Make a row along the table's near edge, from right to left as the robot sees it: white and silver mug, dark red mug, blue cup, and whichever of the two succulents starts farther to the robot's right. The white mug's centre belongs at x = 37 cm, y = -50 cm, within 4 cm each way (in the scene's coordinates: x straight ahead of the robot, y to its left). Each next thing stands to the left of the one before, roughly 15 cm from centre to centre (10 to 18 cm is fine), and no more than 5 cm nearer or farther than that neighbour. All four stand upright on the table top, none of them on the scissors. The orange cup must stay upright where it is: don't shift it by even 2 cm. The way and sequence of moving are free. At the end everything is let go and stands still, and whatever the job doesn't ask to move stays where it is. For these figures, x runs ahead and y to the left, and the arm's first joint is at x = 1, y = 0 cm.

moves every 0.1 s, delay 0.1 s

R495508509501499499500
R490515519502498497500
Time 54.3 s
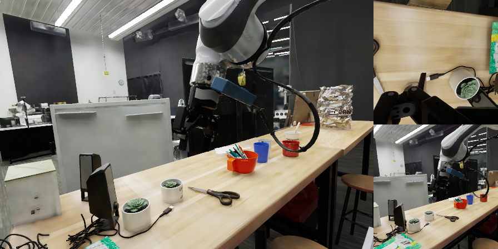C507 R500529361478597486429474435087e609426307

R482528536504495494500
R474538551505493491500
R467546562507490489500
R462552568507489488500
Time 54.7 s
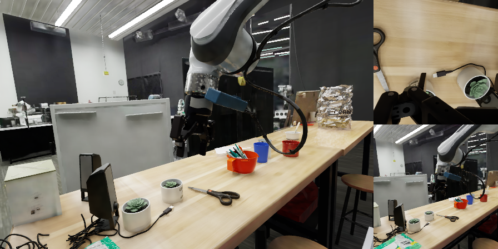C507 R498536368483598490430481431087e600426314

R459554569507488488500
R458553568507488489500
R461546560506490491500
R466538552505492493500
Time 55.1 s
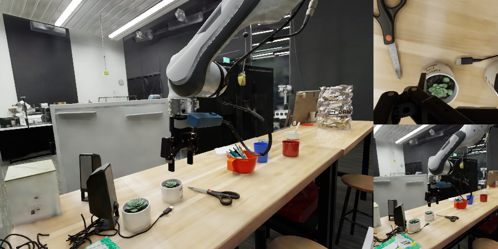C507 R489551386495600496436494423087e581428330

R473527541503495496500
R480518532502497498500
R487509523
R493503516
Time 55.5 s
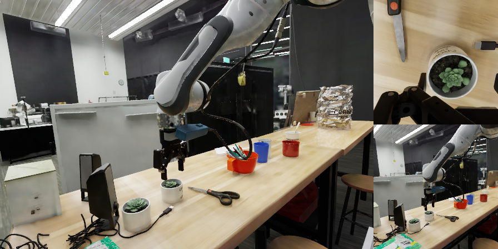C507 R482560396500600498440498420087e569434340

R496500511
R498498508
R499499507
R500499507
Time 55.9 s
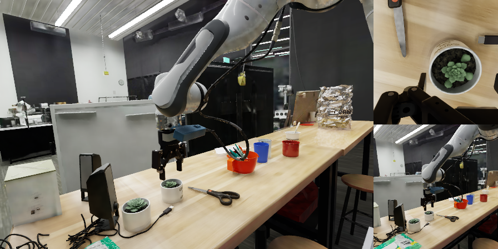C507 R481560397499600498439498420087e568435341

R500499507
R500499507
R500499507
R500500507
R500500507
R500500506
R500500505
R500500505
R500501504
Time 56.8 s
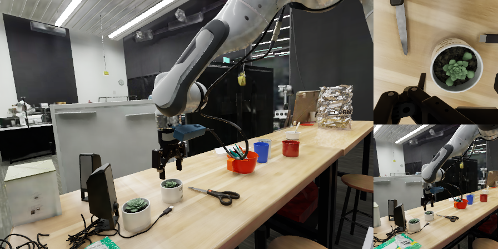C507 R481560398500600499440499420087e568435341

R501501503
hold
hold
hold
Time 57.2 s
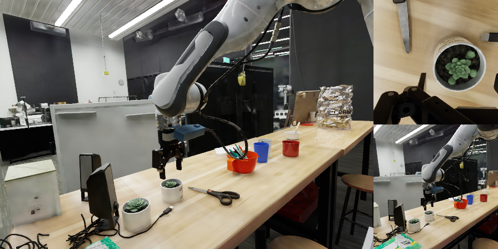C507 R481560399500600500441500420087e567436342

hold
R498504497
R496509495
R496515495
R495519495
R494521496
R494521497
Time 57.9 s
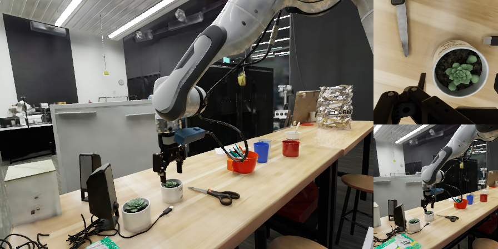C507 R481564399501600499441500419087e566437343

R494521497
R495520498
R495518498
R496516498
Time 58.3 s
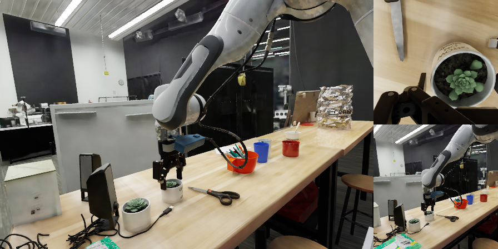C507 R481570398501600498442499419087e563439345

R496512498501501501460
R496509498501501501460
R496505498501501501460
R496504498501502501460
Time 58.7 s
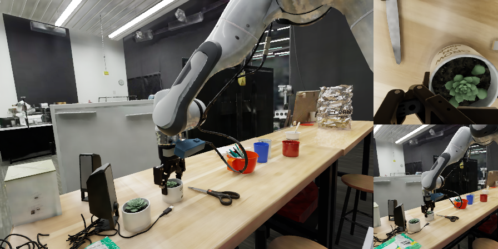C507 R481573398501600498442499419079e562440347

R496504498501502501460
R496504498501502501460
R496495498
R496486498
R506476499501503501490
R515466499501505501490
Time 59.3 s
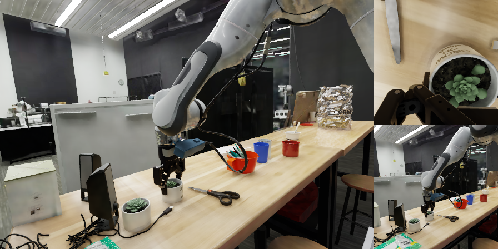C507 R480573398501600498442499419079e562440346

R525464499501506501490
R534466496500507500490
R531474492499506500490
R525481489499504500490
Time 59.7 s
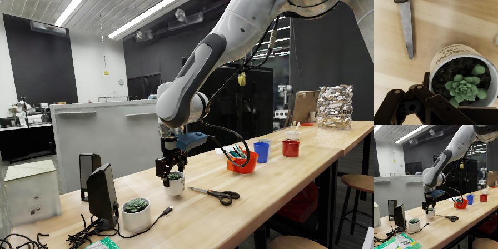C507 R484567401500600501439501420079e565438344

R517486487498503500490
R512489487498503500490
R509490488498503500490
R508489489498503500490
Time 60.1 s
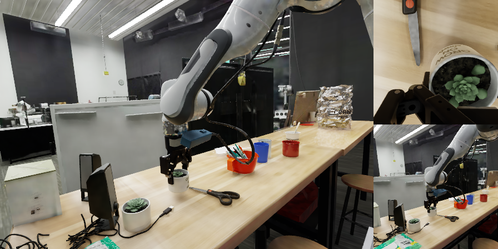C507 R487565401501600501439501421079e568436343

R508489489498503500490
R508489489498503500490
R508489489
R508489489
R507489490
R505491492
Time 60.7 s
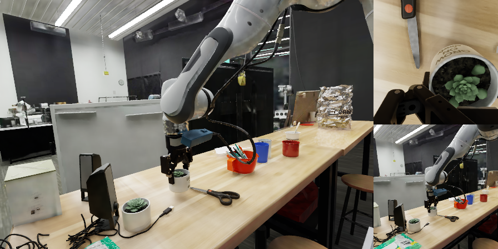C507 R488564400501600500437500422079e569435342

R503495495
R501499497
R499502499
R498503500
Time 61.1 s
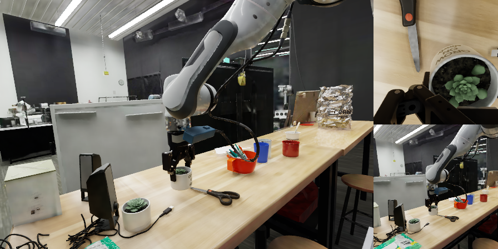C507 R489562398501600499436500423079e571434340

R497503500
R496503501
R496503501
R496502501
R496502501
R496503501
R496503501
R507497502500501501490
R517492502501502501490
R540489504501506500490
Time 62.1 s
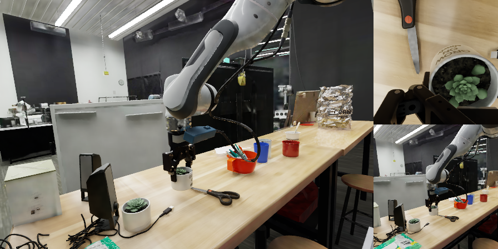C507 R490562398501600499436500423078e572433339

R560487506501509500490
R577489507501513500490
R586491506501516501490
R589494505501517501490
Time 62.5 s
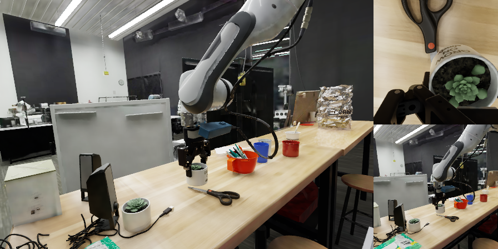C507 R507559399502600498429500430078e580429334

R588497504502518502490
R585500505503518503490
R583502506503518503490
R575506507504515503490
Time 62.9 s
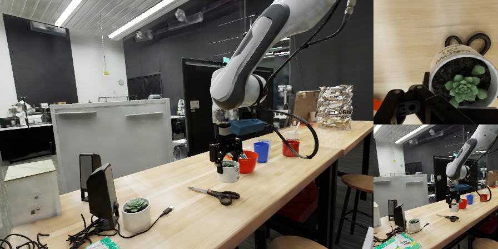C507 R534559399502600496417500445078e593426325

R568508509504512502490
R548515510505507501490
R531520511505502501490
R515527512505499500490
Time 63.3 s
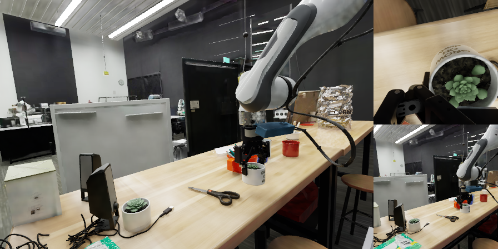C507 R554562398500600495409498459078e600425320

R506532513505497500490
R502530516504497500490
R501528517503497499490
R500521518503497499490
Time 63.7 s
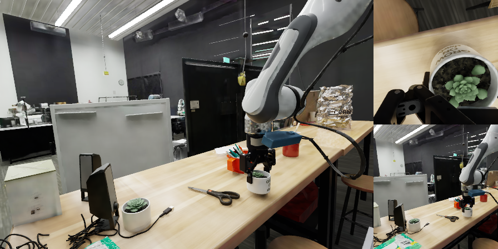C507 R557569397500600497408498460078e598425323

R499516518503497500490
R499510516503497500514
R500507513503497501509
R500506512503497501509
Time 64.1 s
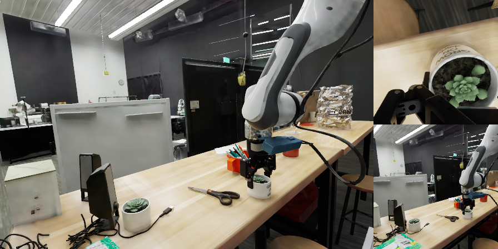C507 R557573397500600497408499460080e596426326

R500506512503497500505
R500505512503497500500
R500505513503497500500
R500505513503497500500
R500505513503497500500
R500505513503497500500
R500505513503497500500
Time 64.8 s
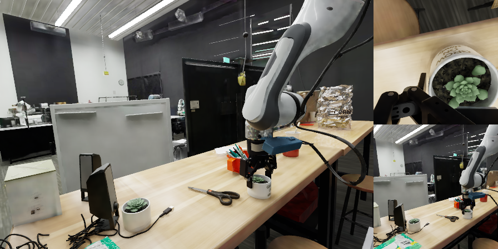C507 R557573397500600497409499460087e596426327

R501505511502497500500
R501505509
R501503507
R500501506
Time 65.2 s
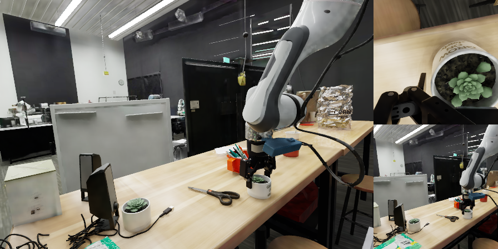C507 R557574399500600499409499458087e595426328

R499500506
R499499506
R499499506
R499499506
R499499506
R499499506
R500500505
R500500503
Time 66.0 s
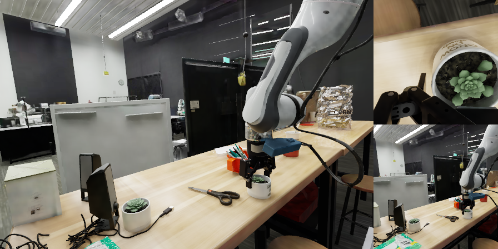C507 R557574399500600499410499457087e595426328

hold
hold
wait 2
R500486501
R501471500
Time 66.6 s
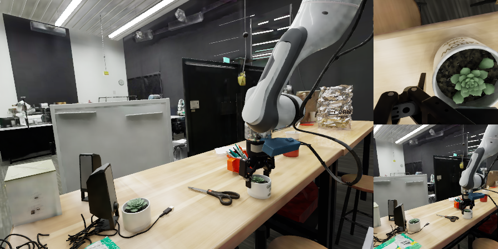C507 R557574400500600500410500457087e595426328

R502462501
R504455501
R512454514500505500500
R520456526500507500500
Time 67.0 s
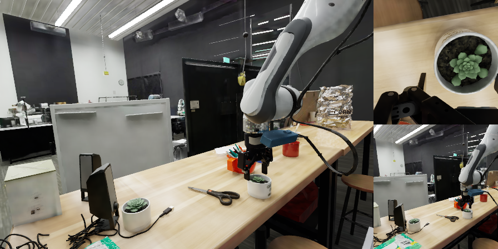C507 R557567403500600500410500456087e597426324

R530460545499512500500
R536464559499515500500
R540470570498517499500
R540477576497519499500
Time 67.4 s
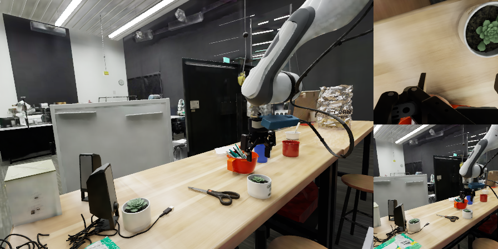C507 R565555417499600502406500467087e600426323

R538484579496521499500
R535490581496522500500
R532494582496523500500
R531497583496524501500
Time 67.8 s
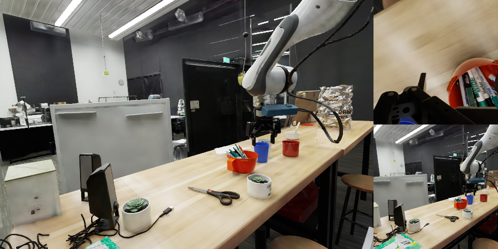C507 R580548440500600503401501486087e597427334

R530500584496524501500
R529502586496524501500
R529505587496523501500
R528508587496521502500
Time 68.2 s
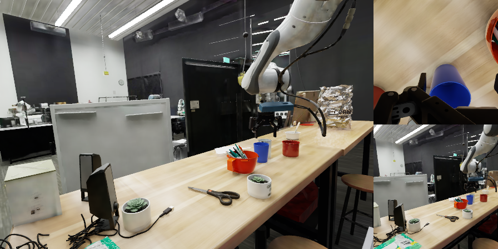C507 R593546464501600503400501509087e592434351

R523511578496517502500
R518514570496514502500
R510514553497510502500
R502512540497508503500
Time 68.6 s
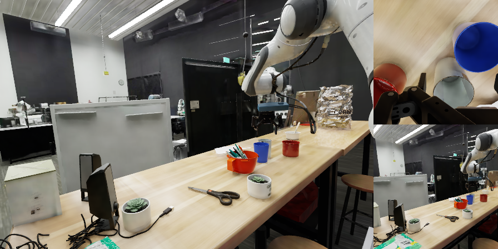C507 R604547485502600502403502524087e590445369

R495508524497506503500
R490504514497504503500
R488501506498503504500
R487500502498503504500
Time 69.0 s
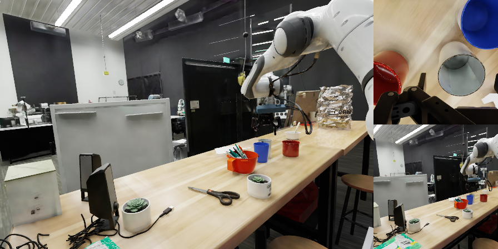C507 R607550493503600501404503527087e590452377

R488500500498503504500
R488501499498503504500
R489502499498503504500
R489502498498503504500
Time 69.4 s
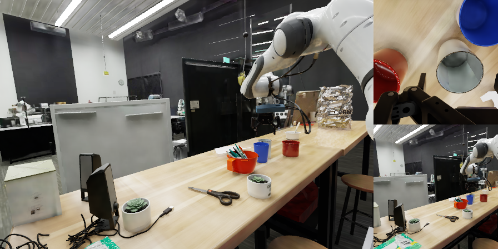C507 R606550494503600501404503527087e590453377

R489502498498503504500
R489502498498503504500
R489502498498503504500
R489502498498503504500
R490502499498502504500
R492501500499502503500
R495501501
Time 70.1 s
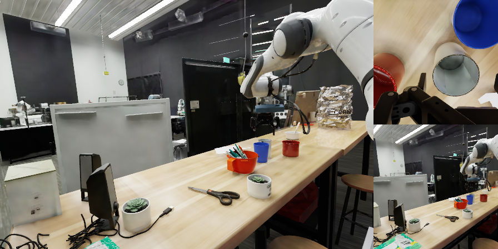C507 R605550493501600500404501529087e590453377

R497501501
R497500500
R498500500
R498500500
R498500500
R498500500
R497500500
R498500500
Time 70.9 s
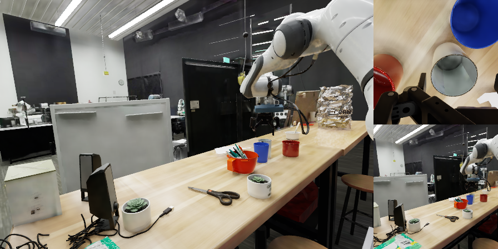C507 R604550493500600500404500530087e590453378

hold
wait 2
R502503504
R505505508
R507508509
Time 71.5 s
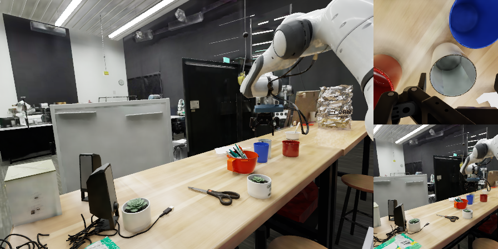C507 R604550494499600500405499530087e590454378

R507510509
R505517507
R502523505
R500528504
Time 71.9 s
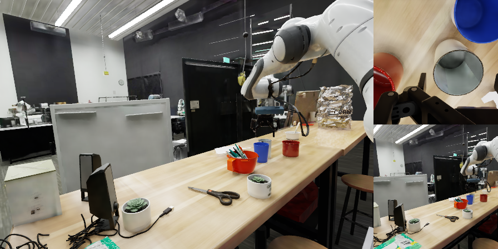C507 R606553495499600499405499531087e591456380

R500530504
R501526506502498499500
R502521506503497499500
R502514506503497499460
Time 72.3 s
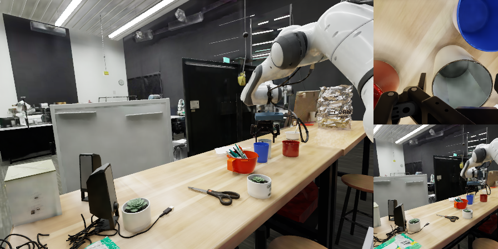C507 R605562495499600497405500531087e590459383

R502509506503497499460
R502504506503498500460
R502502506503498500460
R502501506504498500460
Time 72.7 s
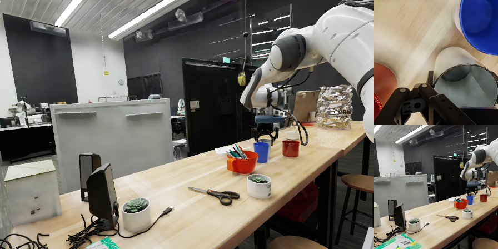C507 R605564495499600496405501531070e590461383

R502502506503497499460
R502490506503497499460
R502479506503497499490
R502467505503497499490
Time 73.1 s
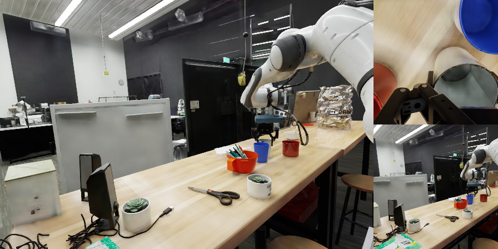C507 R605564495499600497405500532070e590460383

R502458503503497499490
R503464498
R504473495
R505484493
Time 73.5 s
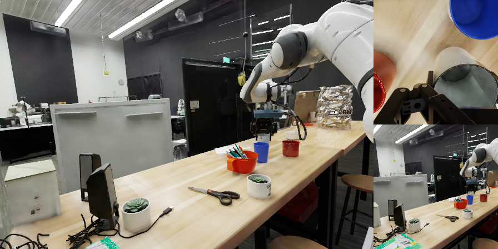C507 R605556498498600500405498531070e591459382

R506491493
R506493493499498498490
R506493493499498498490
R506493494500498498490
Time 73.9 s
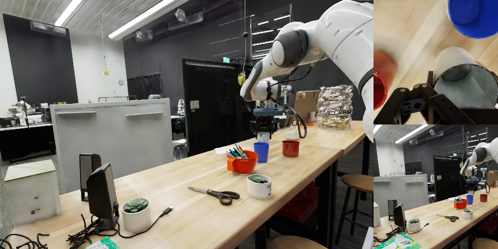C507 R604555498498600500405498531070e591458382

R506493495500498498490
R505493495500498498490
R505493495500498498490
R505493495500498498490
R505493495500498498490
R505493495500498498490
R505493495500498498490
R503493495
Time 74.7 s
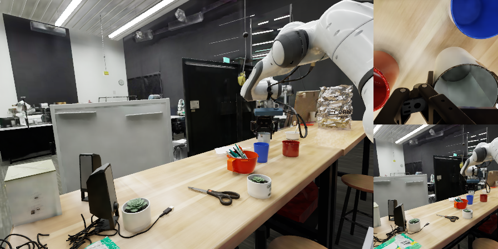C507 R605554497498600499405499531070e591458382

R501495496
R499498496
R499501496
R499502496
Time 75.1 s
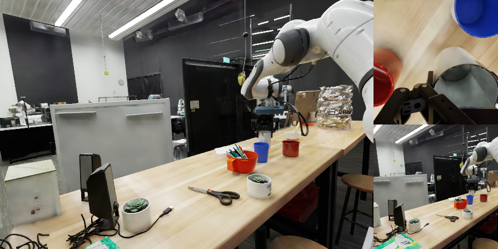C507 R606552497499600499405499530070e591457381

R499502496
R499502496
R499502496
R499502496
R499501498
hold
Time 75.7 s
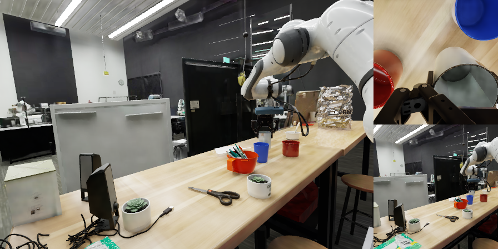C507 R606553496499600499405500530070e591457381

hold
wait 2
R500485500
R500471500
R500455500
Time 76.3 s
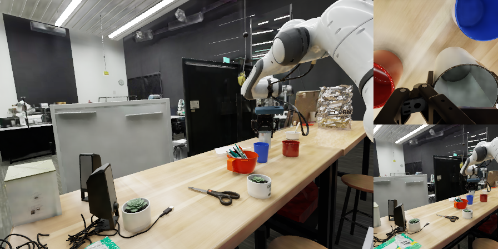C507 R606552496500600499404500530070e591456380

R499444500
R504447497
R509456494
R522460483
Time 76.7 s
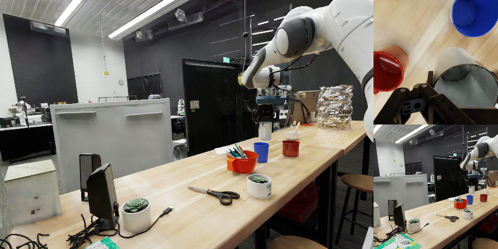C507 R607537495499600500404499529070e592451376

R533461474
R544460461499502500490
R551458451
R553470446
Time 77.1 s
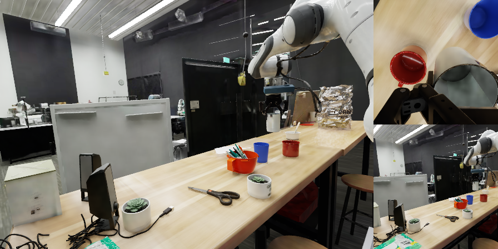C507 R617525488501600499405501530070e594445370

R551482445500502502490
R540512453
R530537463
R517564480
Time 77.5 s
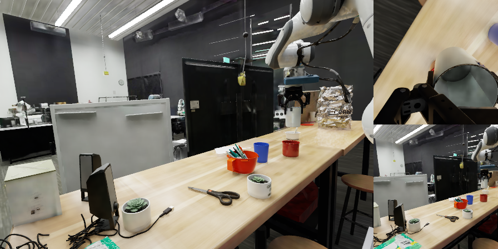C507 R634520472500600498406500533070e599437360

R508581492
R502586501
R499585507503501500490
R499571512503501500490
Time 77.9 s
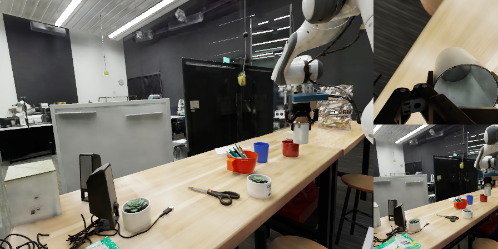C507 R637542465500600496405501532070e599437360

R500557515504501500490
R502539516504501501490
R502526517504502501490
R503516516504502501490
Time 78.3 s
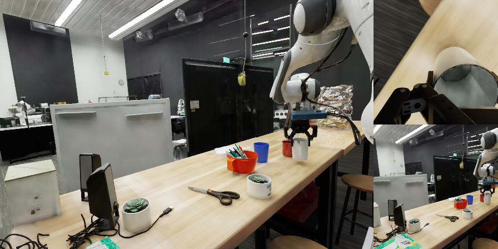C507 R636560464501600496405502532070e598442366

R503511516504501501490
R502508513504501502517
R501506509504501502517
R501505509504502501517
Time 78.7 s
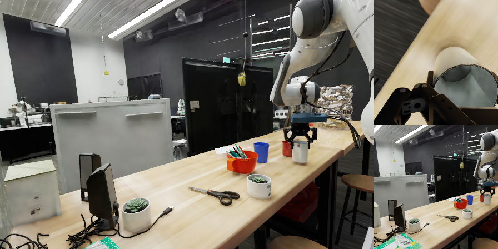C507 R636562465501600496405502532070e598443367

R501504510504502501517
R500502511504502501510
R500502511504501501500
R500502510503501502500
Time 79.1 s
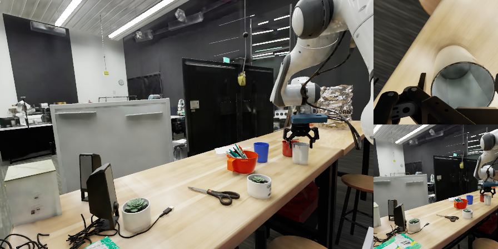C507 R637563464501600496405502532087e598443367

R500502510503501502500
R500502510503502502500
R500502510503502502500
R500502510503502502500
R500502510503502502500
R500502510503502502500
R500502509503501501500
R501502508
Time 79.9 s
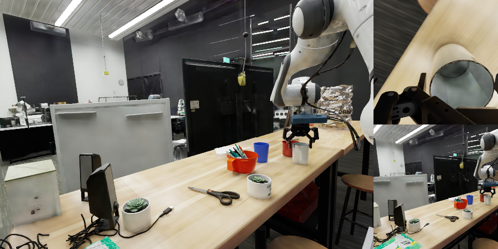C507 R636563465500600498406500533087e598443367

R501502506
R500502504
R500502504
R501502504
R501502504
R501502504
R501502504
R501502504
R501502503
R501502503
R501502503
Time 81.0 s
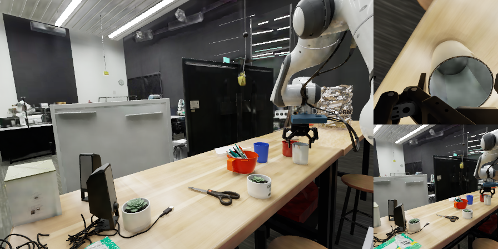C507 R636563466499600500406499533087e599443367

R501502502
R501502502
R501488502
R501474503
R500451507500498500500
R499431509499497500500
R498432518497496499500
R497442527497496499500
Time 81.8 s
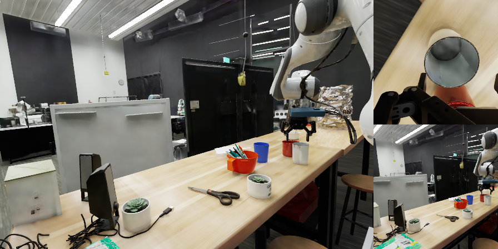C507 R636552471498600503405498531087e599441365

R496474543496496498500
R496504555495495498500
R496528557495496497479
R497542556495496498479
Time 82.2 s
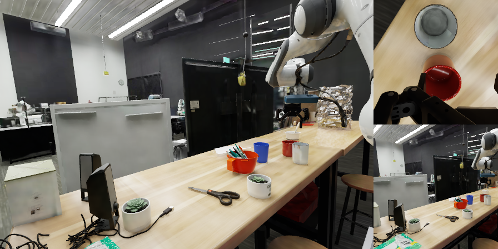C507 R633540482498600504404497527086e599444368

R499539544495497498461
R500530533496498499470
R501515520497499499479
R500504511497499500488
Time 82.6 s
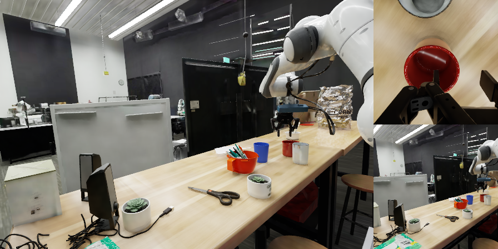C507 R632552494500600502403499525053e599456380

R499498504497500500500
R498496501497500501500
R498497500497500501500
R498499499497500500500
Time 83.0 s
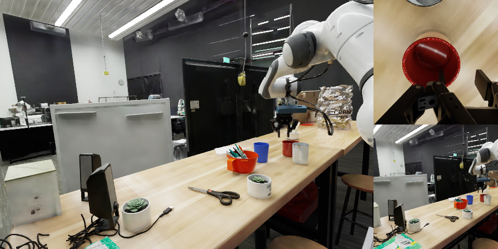C507 R633552497500600502403499525045e600458382

R498500499497500500500
R498501498497500500500
R498501498497500500500
R498501498497500500500
R498501498497500500500
R498501498497500500500
R498501499497500500500
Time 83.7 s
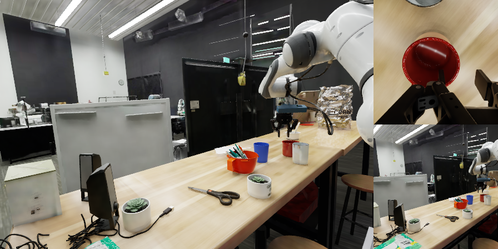C507 R633552496500600502403499525045e600458382

hold
hold
hold
hold
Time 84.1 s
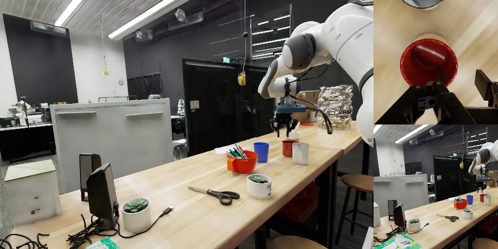C507 R632552496499600500403499524045e600459383

hold
hold
hold
hold
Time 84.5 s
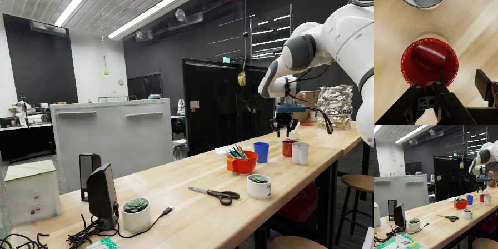C507 R632552496499600499403499524045e600460383

hold
R501509500
R501518501
R501525502
R501528503
R500528505
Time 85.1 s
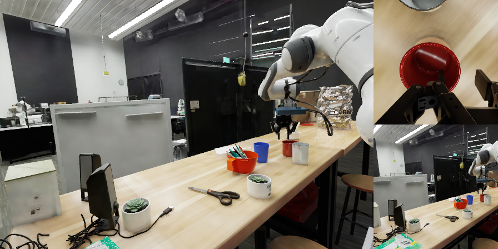C507 R632556495499600497403500524045e600461384

R500527506
R499523506503500500500
R498519506504500501500
R497513506504500501482
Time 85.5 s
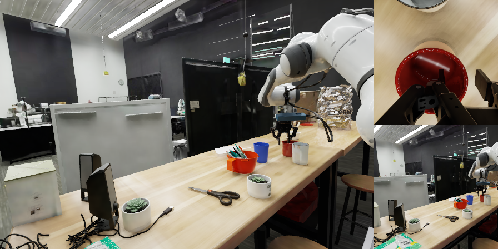C507 R633564495500600496403501525045e600464386

R497509505504499501482
R498506504503499501460
R498504504503499501466
R498503504503499501475
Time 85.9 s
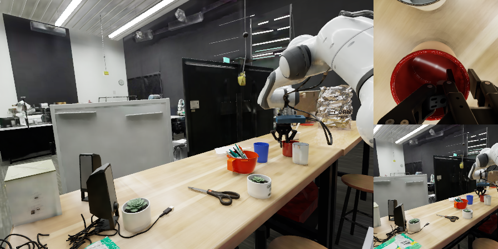C507 R633566496500600496403501525020e600466387

R498502504504499501484
R498502504504499501493
R499502503503499501493
R499502502503499501493
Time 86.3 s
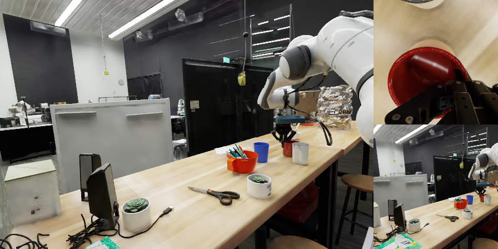C507 R633566496500600497403501525006e600466387

R499503502
R499503502
R499503502
R498491502
R499479502
R498467500
R498456499
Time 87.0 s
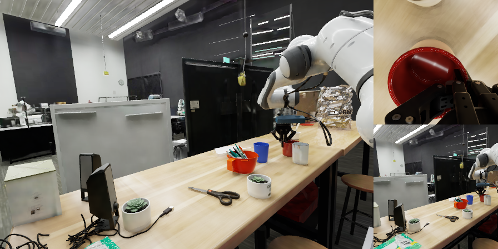C507 R633566497500600498403501525006e600465387

R498461498
R499470494
R500481492
R500489492
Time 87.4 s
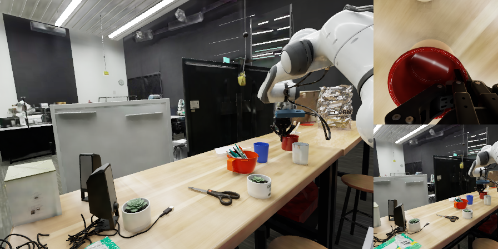C507 R632558499499600502403499525006e600463385

R500491492
R500491492
R500491492
R500491492
R500491492
R500491493
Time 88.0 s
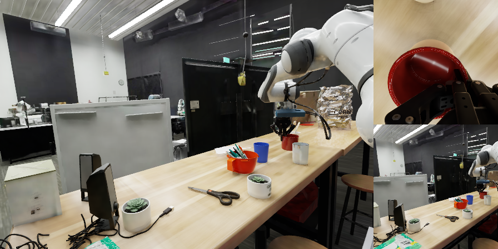C507 R632557498499600501403499525006e600462385

R501492494
R501494496
R501498497
R502501497
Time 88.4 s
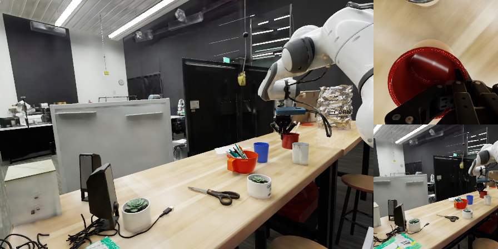C507 R632555497499600500403499524006e600461384

R502502497
R502502497
R502502497
R501502497
R501502498
R500502498
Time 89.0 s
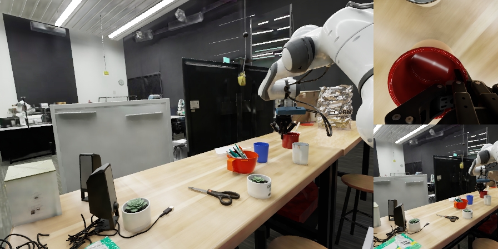C507 R632555497499600500403499524006e600461384

R500501499
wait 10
R500486500
R500471500
R499454500
R498442499
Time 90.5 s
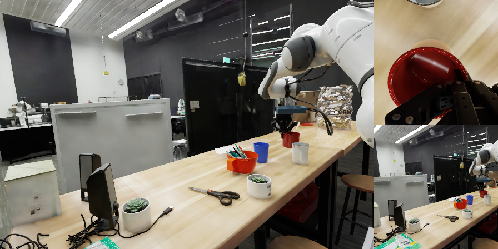C507 R633552497500600500403500524006e600460383

R495447495
R491458491
R480474473
R469486456499500499493
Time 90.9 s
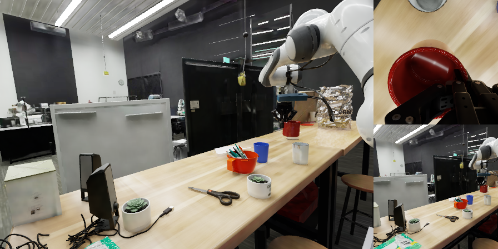C507 R632536495499600501403499522006e600453378

R458494437
R451496427500499500493
R447498420
R447500417502499502493
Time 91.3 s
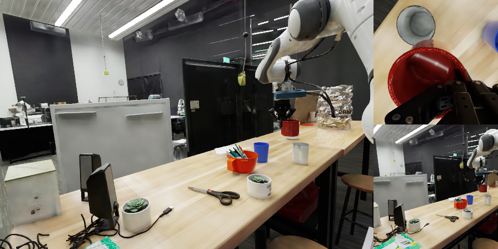C507 R621534480501600497402502520006e596442366

R449503417503499502493
R451506419504499501493
R458510432505500501493
R464513444505501501493
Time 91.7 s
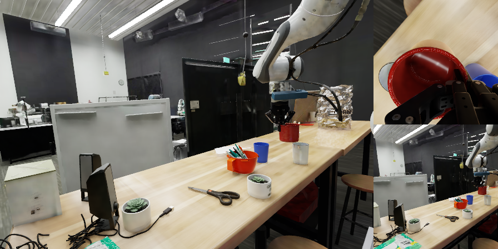C507 R606536456501600495401502516006e596431347

R477522467505502501493
R489531485505502501493
R497547500504503500493
R500559507504503500493
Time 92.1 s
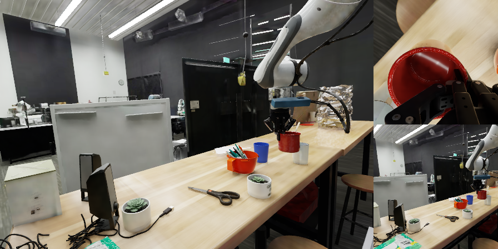C507 R599544442500600496401500515006e598428337

R500558512503503500493
R500553515503503500493
R499538518503502500493
R499526519503502501493
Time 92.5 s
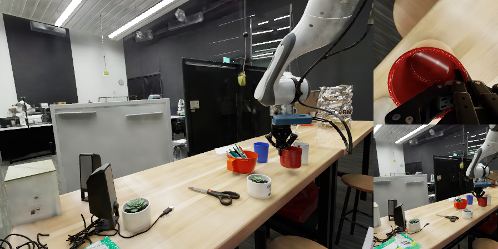C507 R599561440501600497401501516006e596430343

R498515519503502501493
R499509518503502501493
R499504515503502501539
R499502512503502502539
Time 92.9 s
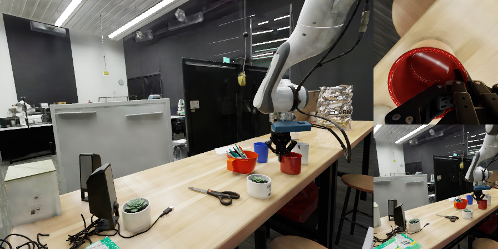C507 R599567440501600496401502515007e594431347

R499502512503502502538
R499502511503502501529
R499502512503502501521
R499501512503502501512
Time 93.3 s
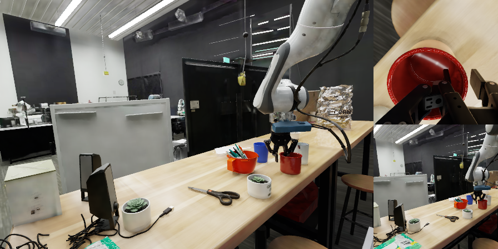C507 R599567440501600497401501515037e594431347

R499501512503502501500
R499501512503502501500
R499501512503502501500
R499501512503502501500
R499501512503502501500
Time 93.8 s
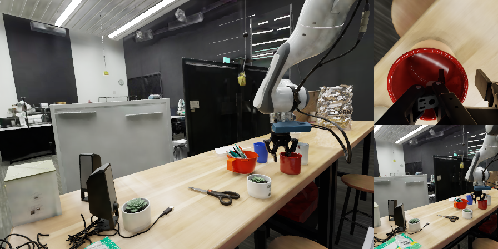C507 R599567441501600497401501515045e594431347

R499501510502502501500
R500502508
R501502506
R501502506
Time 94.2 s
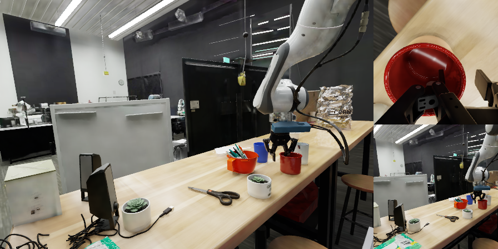C507 R599567442500600499401500517045e594431347

R501501505
R501501505
R501501505
R501501505
R501501505
R501501505
R502501505
R502500504
R502500503
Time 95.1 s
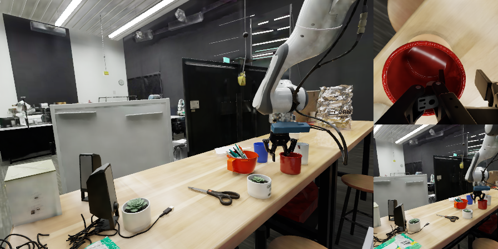C507 R599567443500600499401500517045e594432348

hold
hold
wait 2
R500484500
R500470500
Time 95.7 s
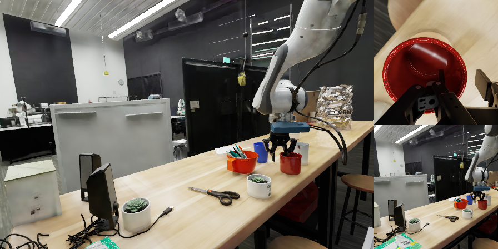C507 R599567444500600500401500517045e594432348

R499459500
R500451498
R498453512499497500514
R497458527499495499514
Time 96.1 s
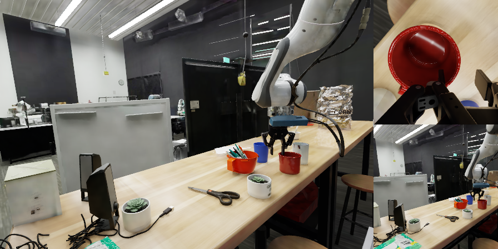C507 R598559447499600501401499516046e595431346

R494470549498491498526
R491481567497487498517
R489495571496487498528
R489507570496488498522
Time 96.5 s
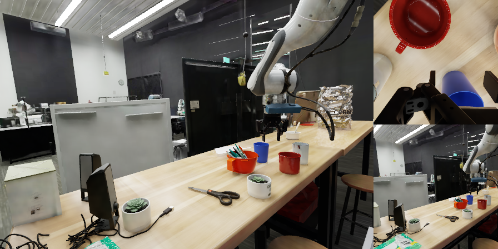C507 R596547460498600503400498507069e593432349

R493513555496492498513
R496513541496494498505
R499508524496497499500
R501502512497499499500
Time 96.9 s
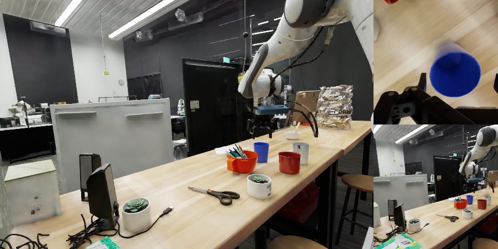C507 R593551476499600502400499498087e589440363

R501498504
R501496499
R500496497
R500496496
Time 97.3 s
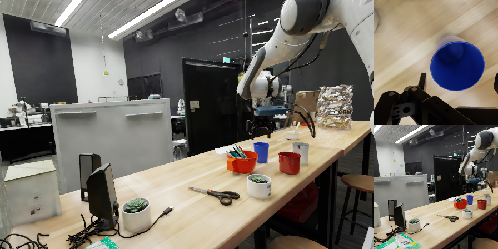C507 R593551479500600502400500498087e588443366

R500497495
R500497495
R500497495
R500497495
R500497495
R501498496
R501498498
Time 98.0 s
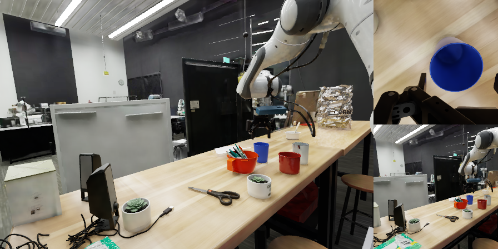C507 R593551479500600500400500497087e588443366

R501499499
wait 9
R502505500
R502509501
R502515501
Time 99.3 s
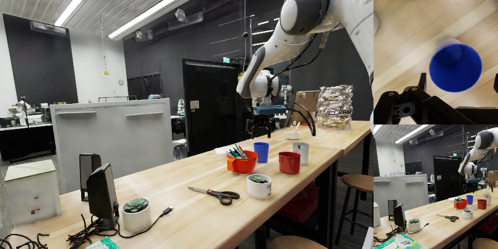C507 R593551478500600499400500498087e588443366

R502520501
R501522502
R500523503
R499523505
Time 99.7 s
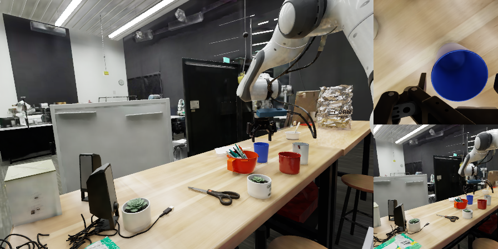C507 R594555477500600497400500498087e588444368

R498524505503500501500
R497522505503500501500
R497520504503499502500
R496516504503499502460
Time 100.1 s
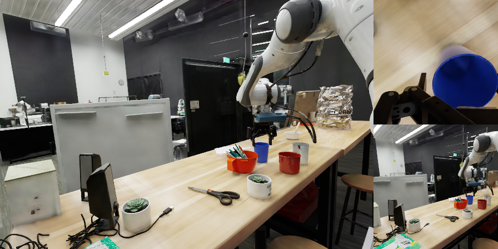C507 R594561478502600496400502498087e587446370

R497512504503499502460
R497508504504499502460
R497506504504499502460
R497507503503499502460
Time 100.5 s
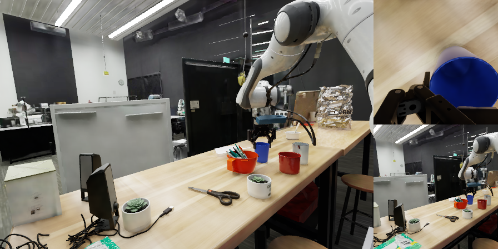C507 R594563478502600496400502498078e587447371

R497507503503499502460
R497495503503499502490
R497484503503499502490
R497472503503499502490
R497461501503499502490
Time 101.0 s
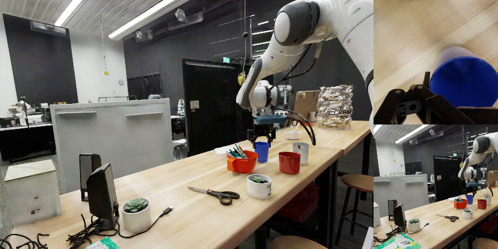C507 R594562479502600497400502498078e587447371

R498467498
R499476495
R500488494
R501495494
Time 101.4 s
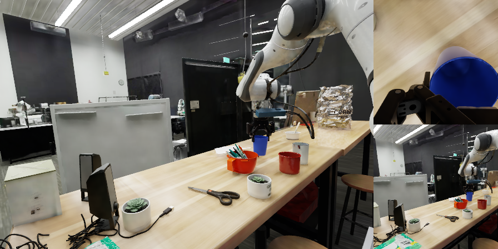C507 R593554480500600499400500498078e588445368

R501498494
R501498494
R501498494
R501498495
R501498495
R501498495
R501498495
R501498495
R500498495
R500498495
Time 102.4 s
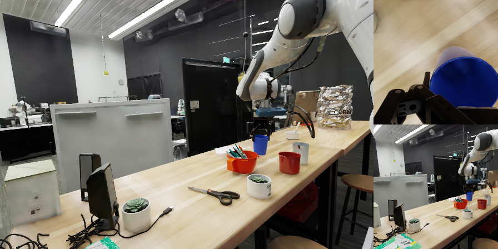C507 R594553480500600499400500498078e588444368

R500499497
R499500498
hold
hold
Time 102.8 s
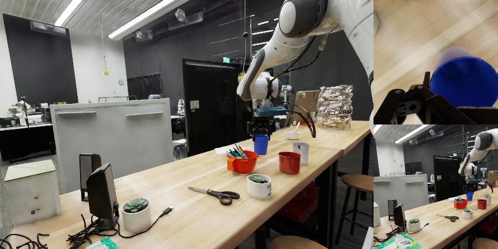C507 R594553479500600499400500498078e588443367

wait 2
R501487495
R502474490
R505461470500498500490
R507453449500497500490
R500457428500496501490
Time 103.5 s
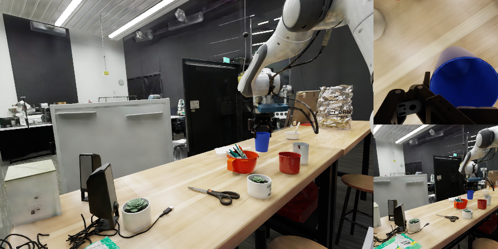C507 R595547476501600499400501496078e590440362

R492464414500496502490
R481476405500496502490
R473485403500497502490
R468497405501497501490
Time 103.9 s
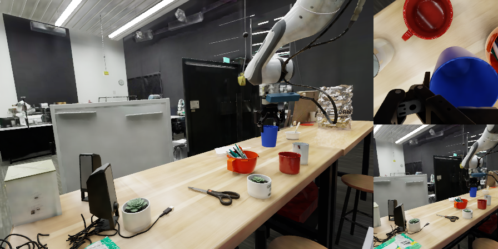C507 R594537454501600498400501490078e595430343

R467506409502498501490
R473518426504499501490
R480528443505500501490
R489542468505501502490
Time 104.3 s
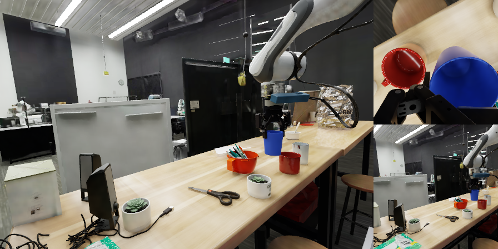C507 R585540428501600495401501485078e602426323

R495552487504502501490
R498551500504502501490
R499547508503503500490
R499536513502503500490
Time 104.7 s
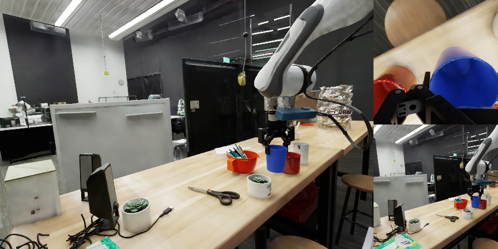C507 R583554418500600498401500484078e603425321

R499527515502503501490
R498518515502503501490
R498512515502503502490
R498507511502503502514
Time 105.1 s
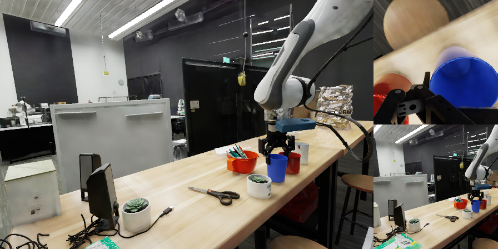C507 R584562418502600497401501484078e600426327

R498504508502503502510
R498502508503502502510
R498501509503503502506
R498500510503503502500
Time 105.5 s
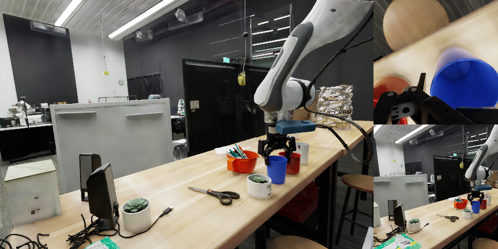C507 R584564418502600497401501484087e600426328

R498499510503503502500
R498499511503503502500
R498498511502503502500
R498498510502503502500
R498498510502503502500
R498498510502503502500
R498498510502503502500
R498498510502503502500
R498498510502502502500
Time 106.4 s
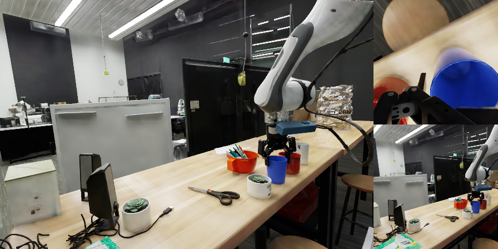C507 R584564418501600498401501485087e600426328

R499499509
R499499507
R499500506
R499500505
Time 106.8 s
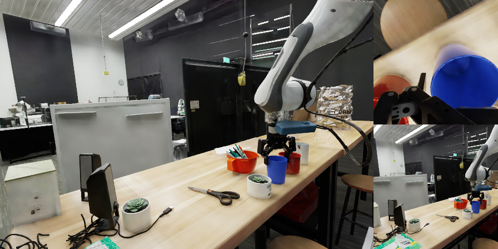C507 R584563419500600499401500487087e600426328

R500500505
R500500505
R500500505
R500500505
R500500505
R500500505
R500501504
R500501503
R500502502
hold
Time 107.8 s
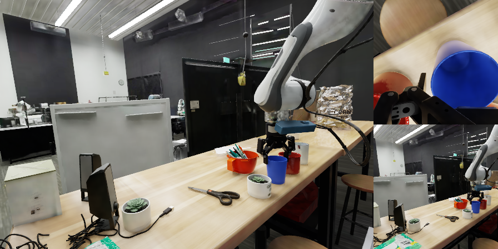C507 R583563420499600500401499486087e600426328

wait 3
R500489500
R500476500
R500456499
R501438495
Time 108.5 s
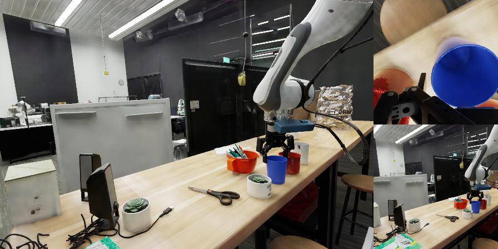C507 R583561422499600500401499486087e600426328

R501433493
R503435491
R504450489
R505465488499501497500
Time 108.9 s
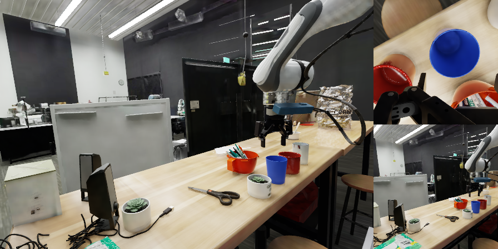C507 R582547423497600500401497486087e604425320

R506480489499502496500
R507489490499502496500
R508493491499502495500
R508495491499502495500
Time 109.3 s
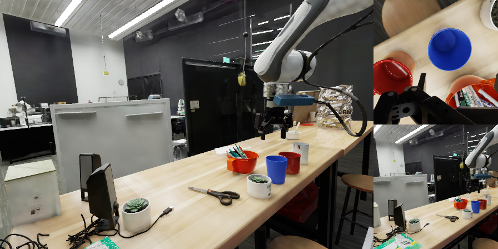C507 R582539423496600500401496485087e606426314

R508495491499502496500
R507495491499502496500
R508495491499502496500
R508495491499502496500
R508495491499502496500
R508495491499502496500
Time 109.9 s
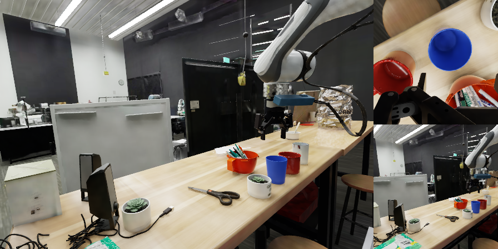C507 R582539422497600500401497485087e606426314

R506494493499502497500
R504495494
R502497496
R501499497
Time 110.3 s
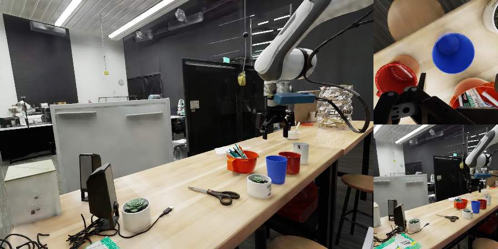C507 R583538421499600499401499487087e606426313

R501501498
R501501498
R501501498
hold
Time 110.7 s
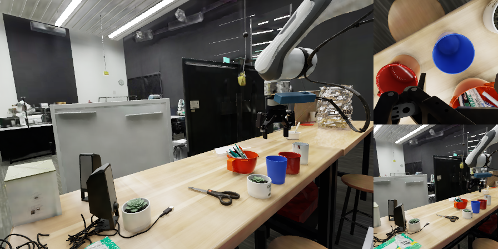C507 R583538421500600499401499487087e606426312

hold
hold
hold
hold
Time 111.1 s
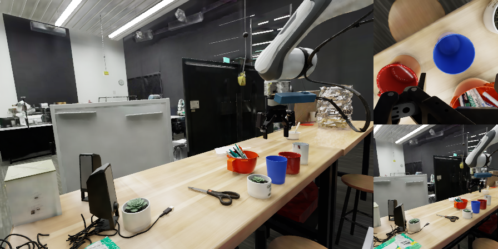C507 R584538421500600499401500487087e606426312

hold
hold
hold
hold
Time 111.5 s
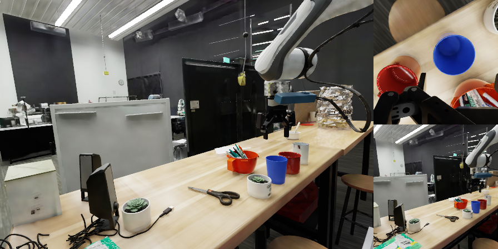C507 R584538420500600499401500487087e606426312

done
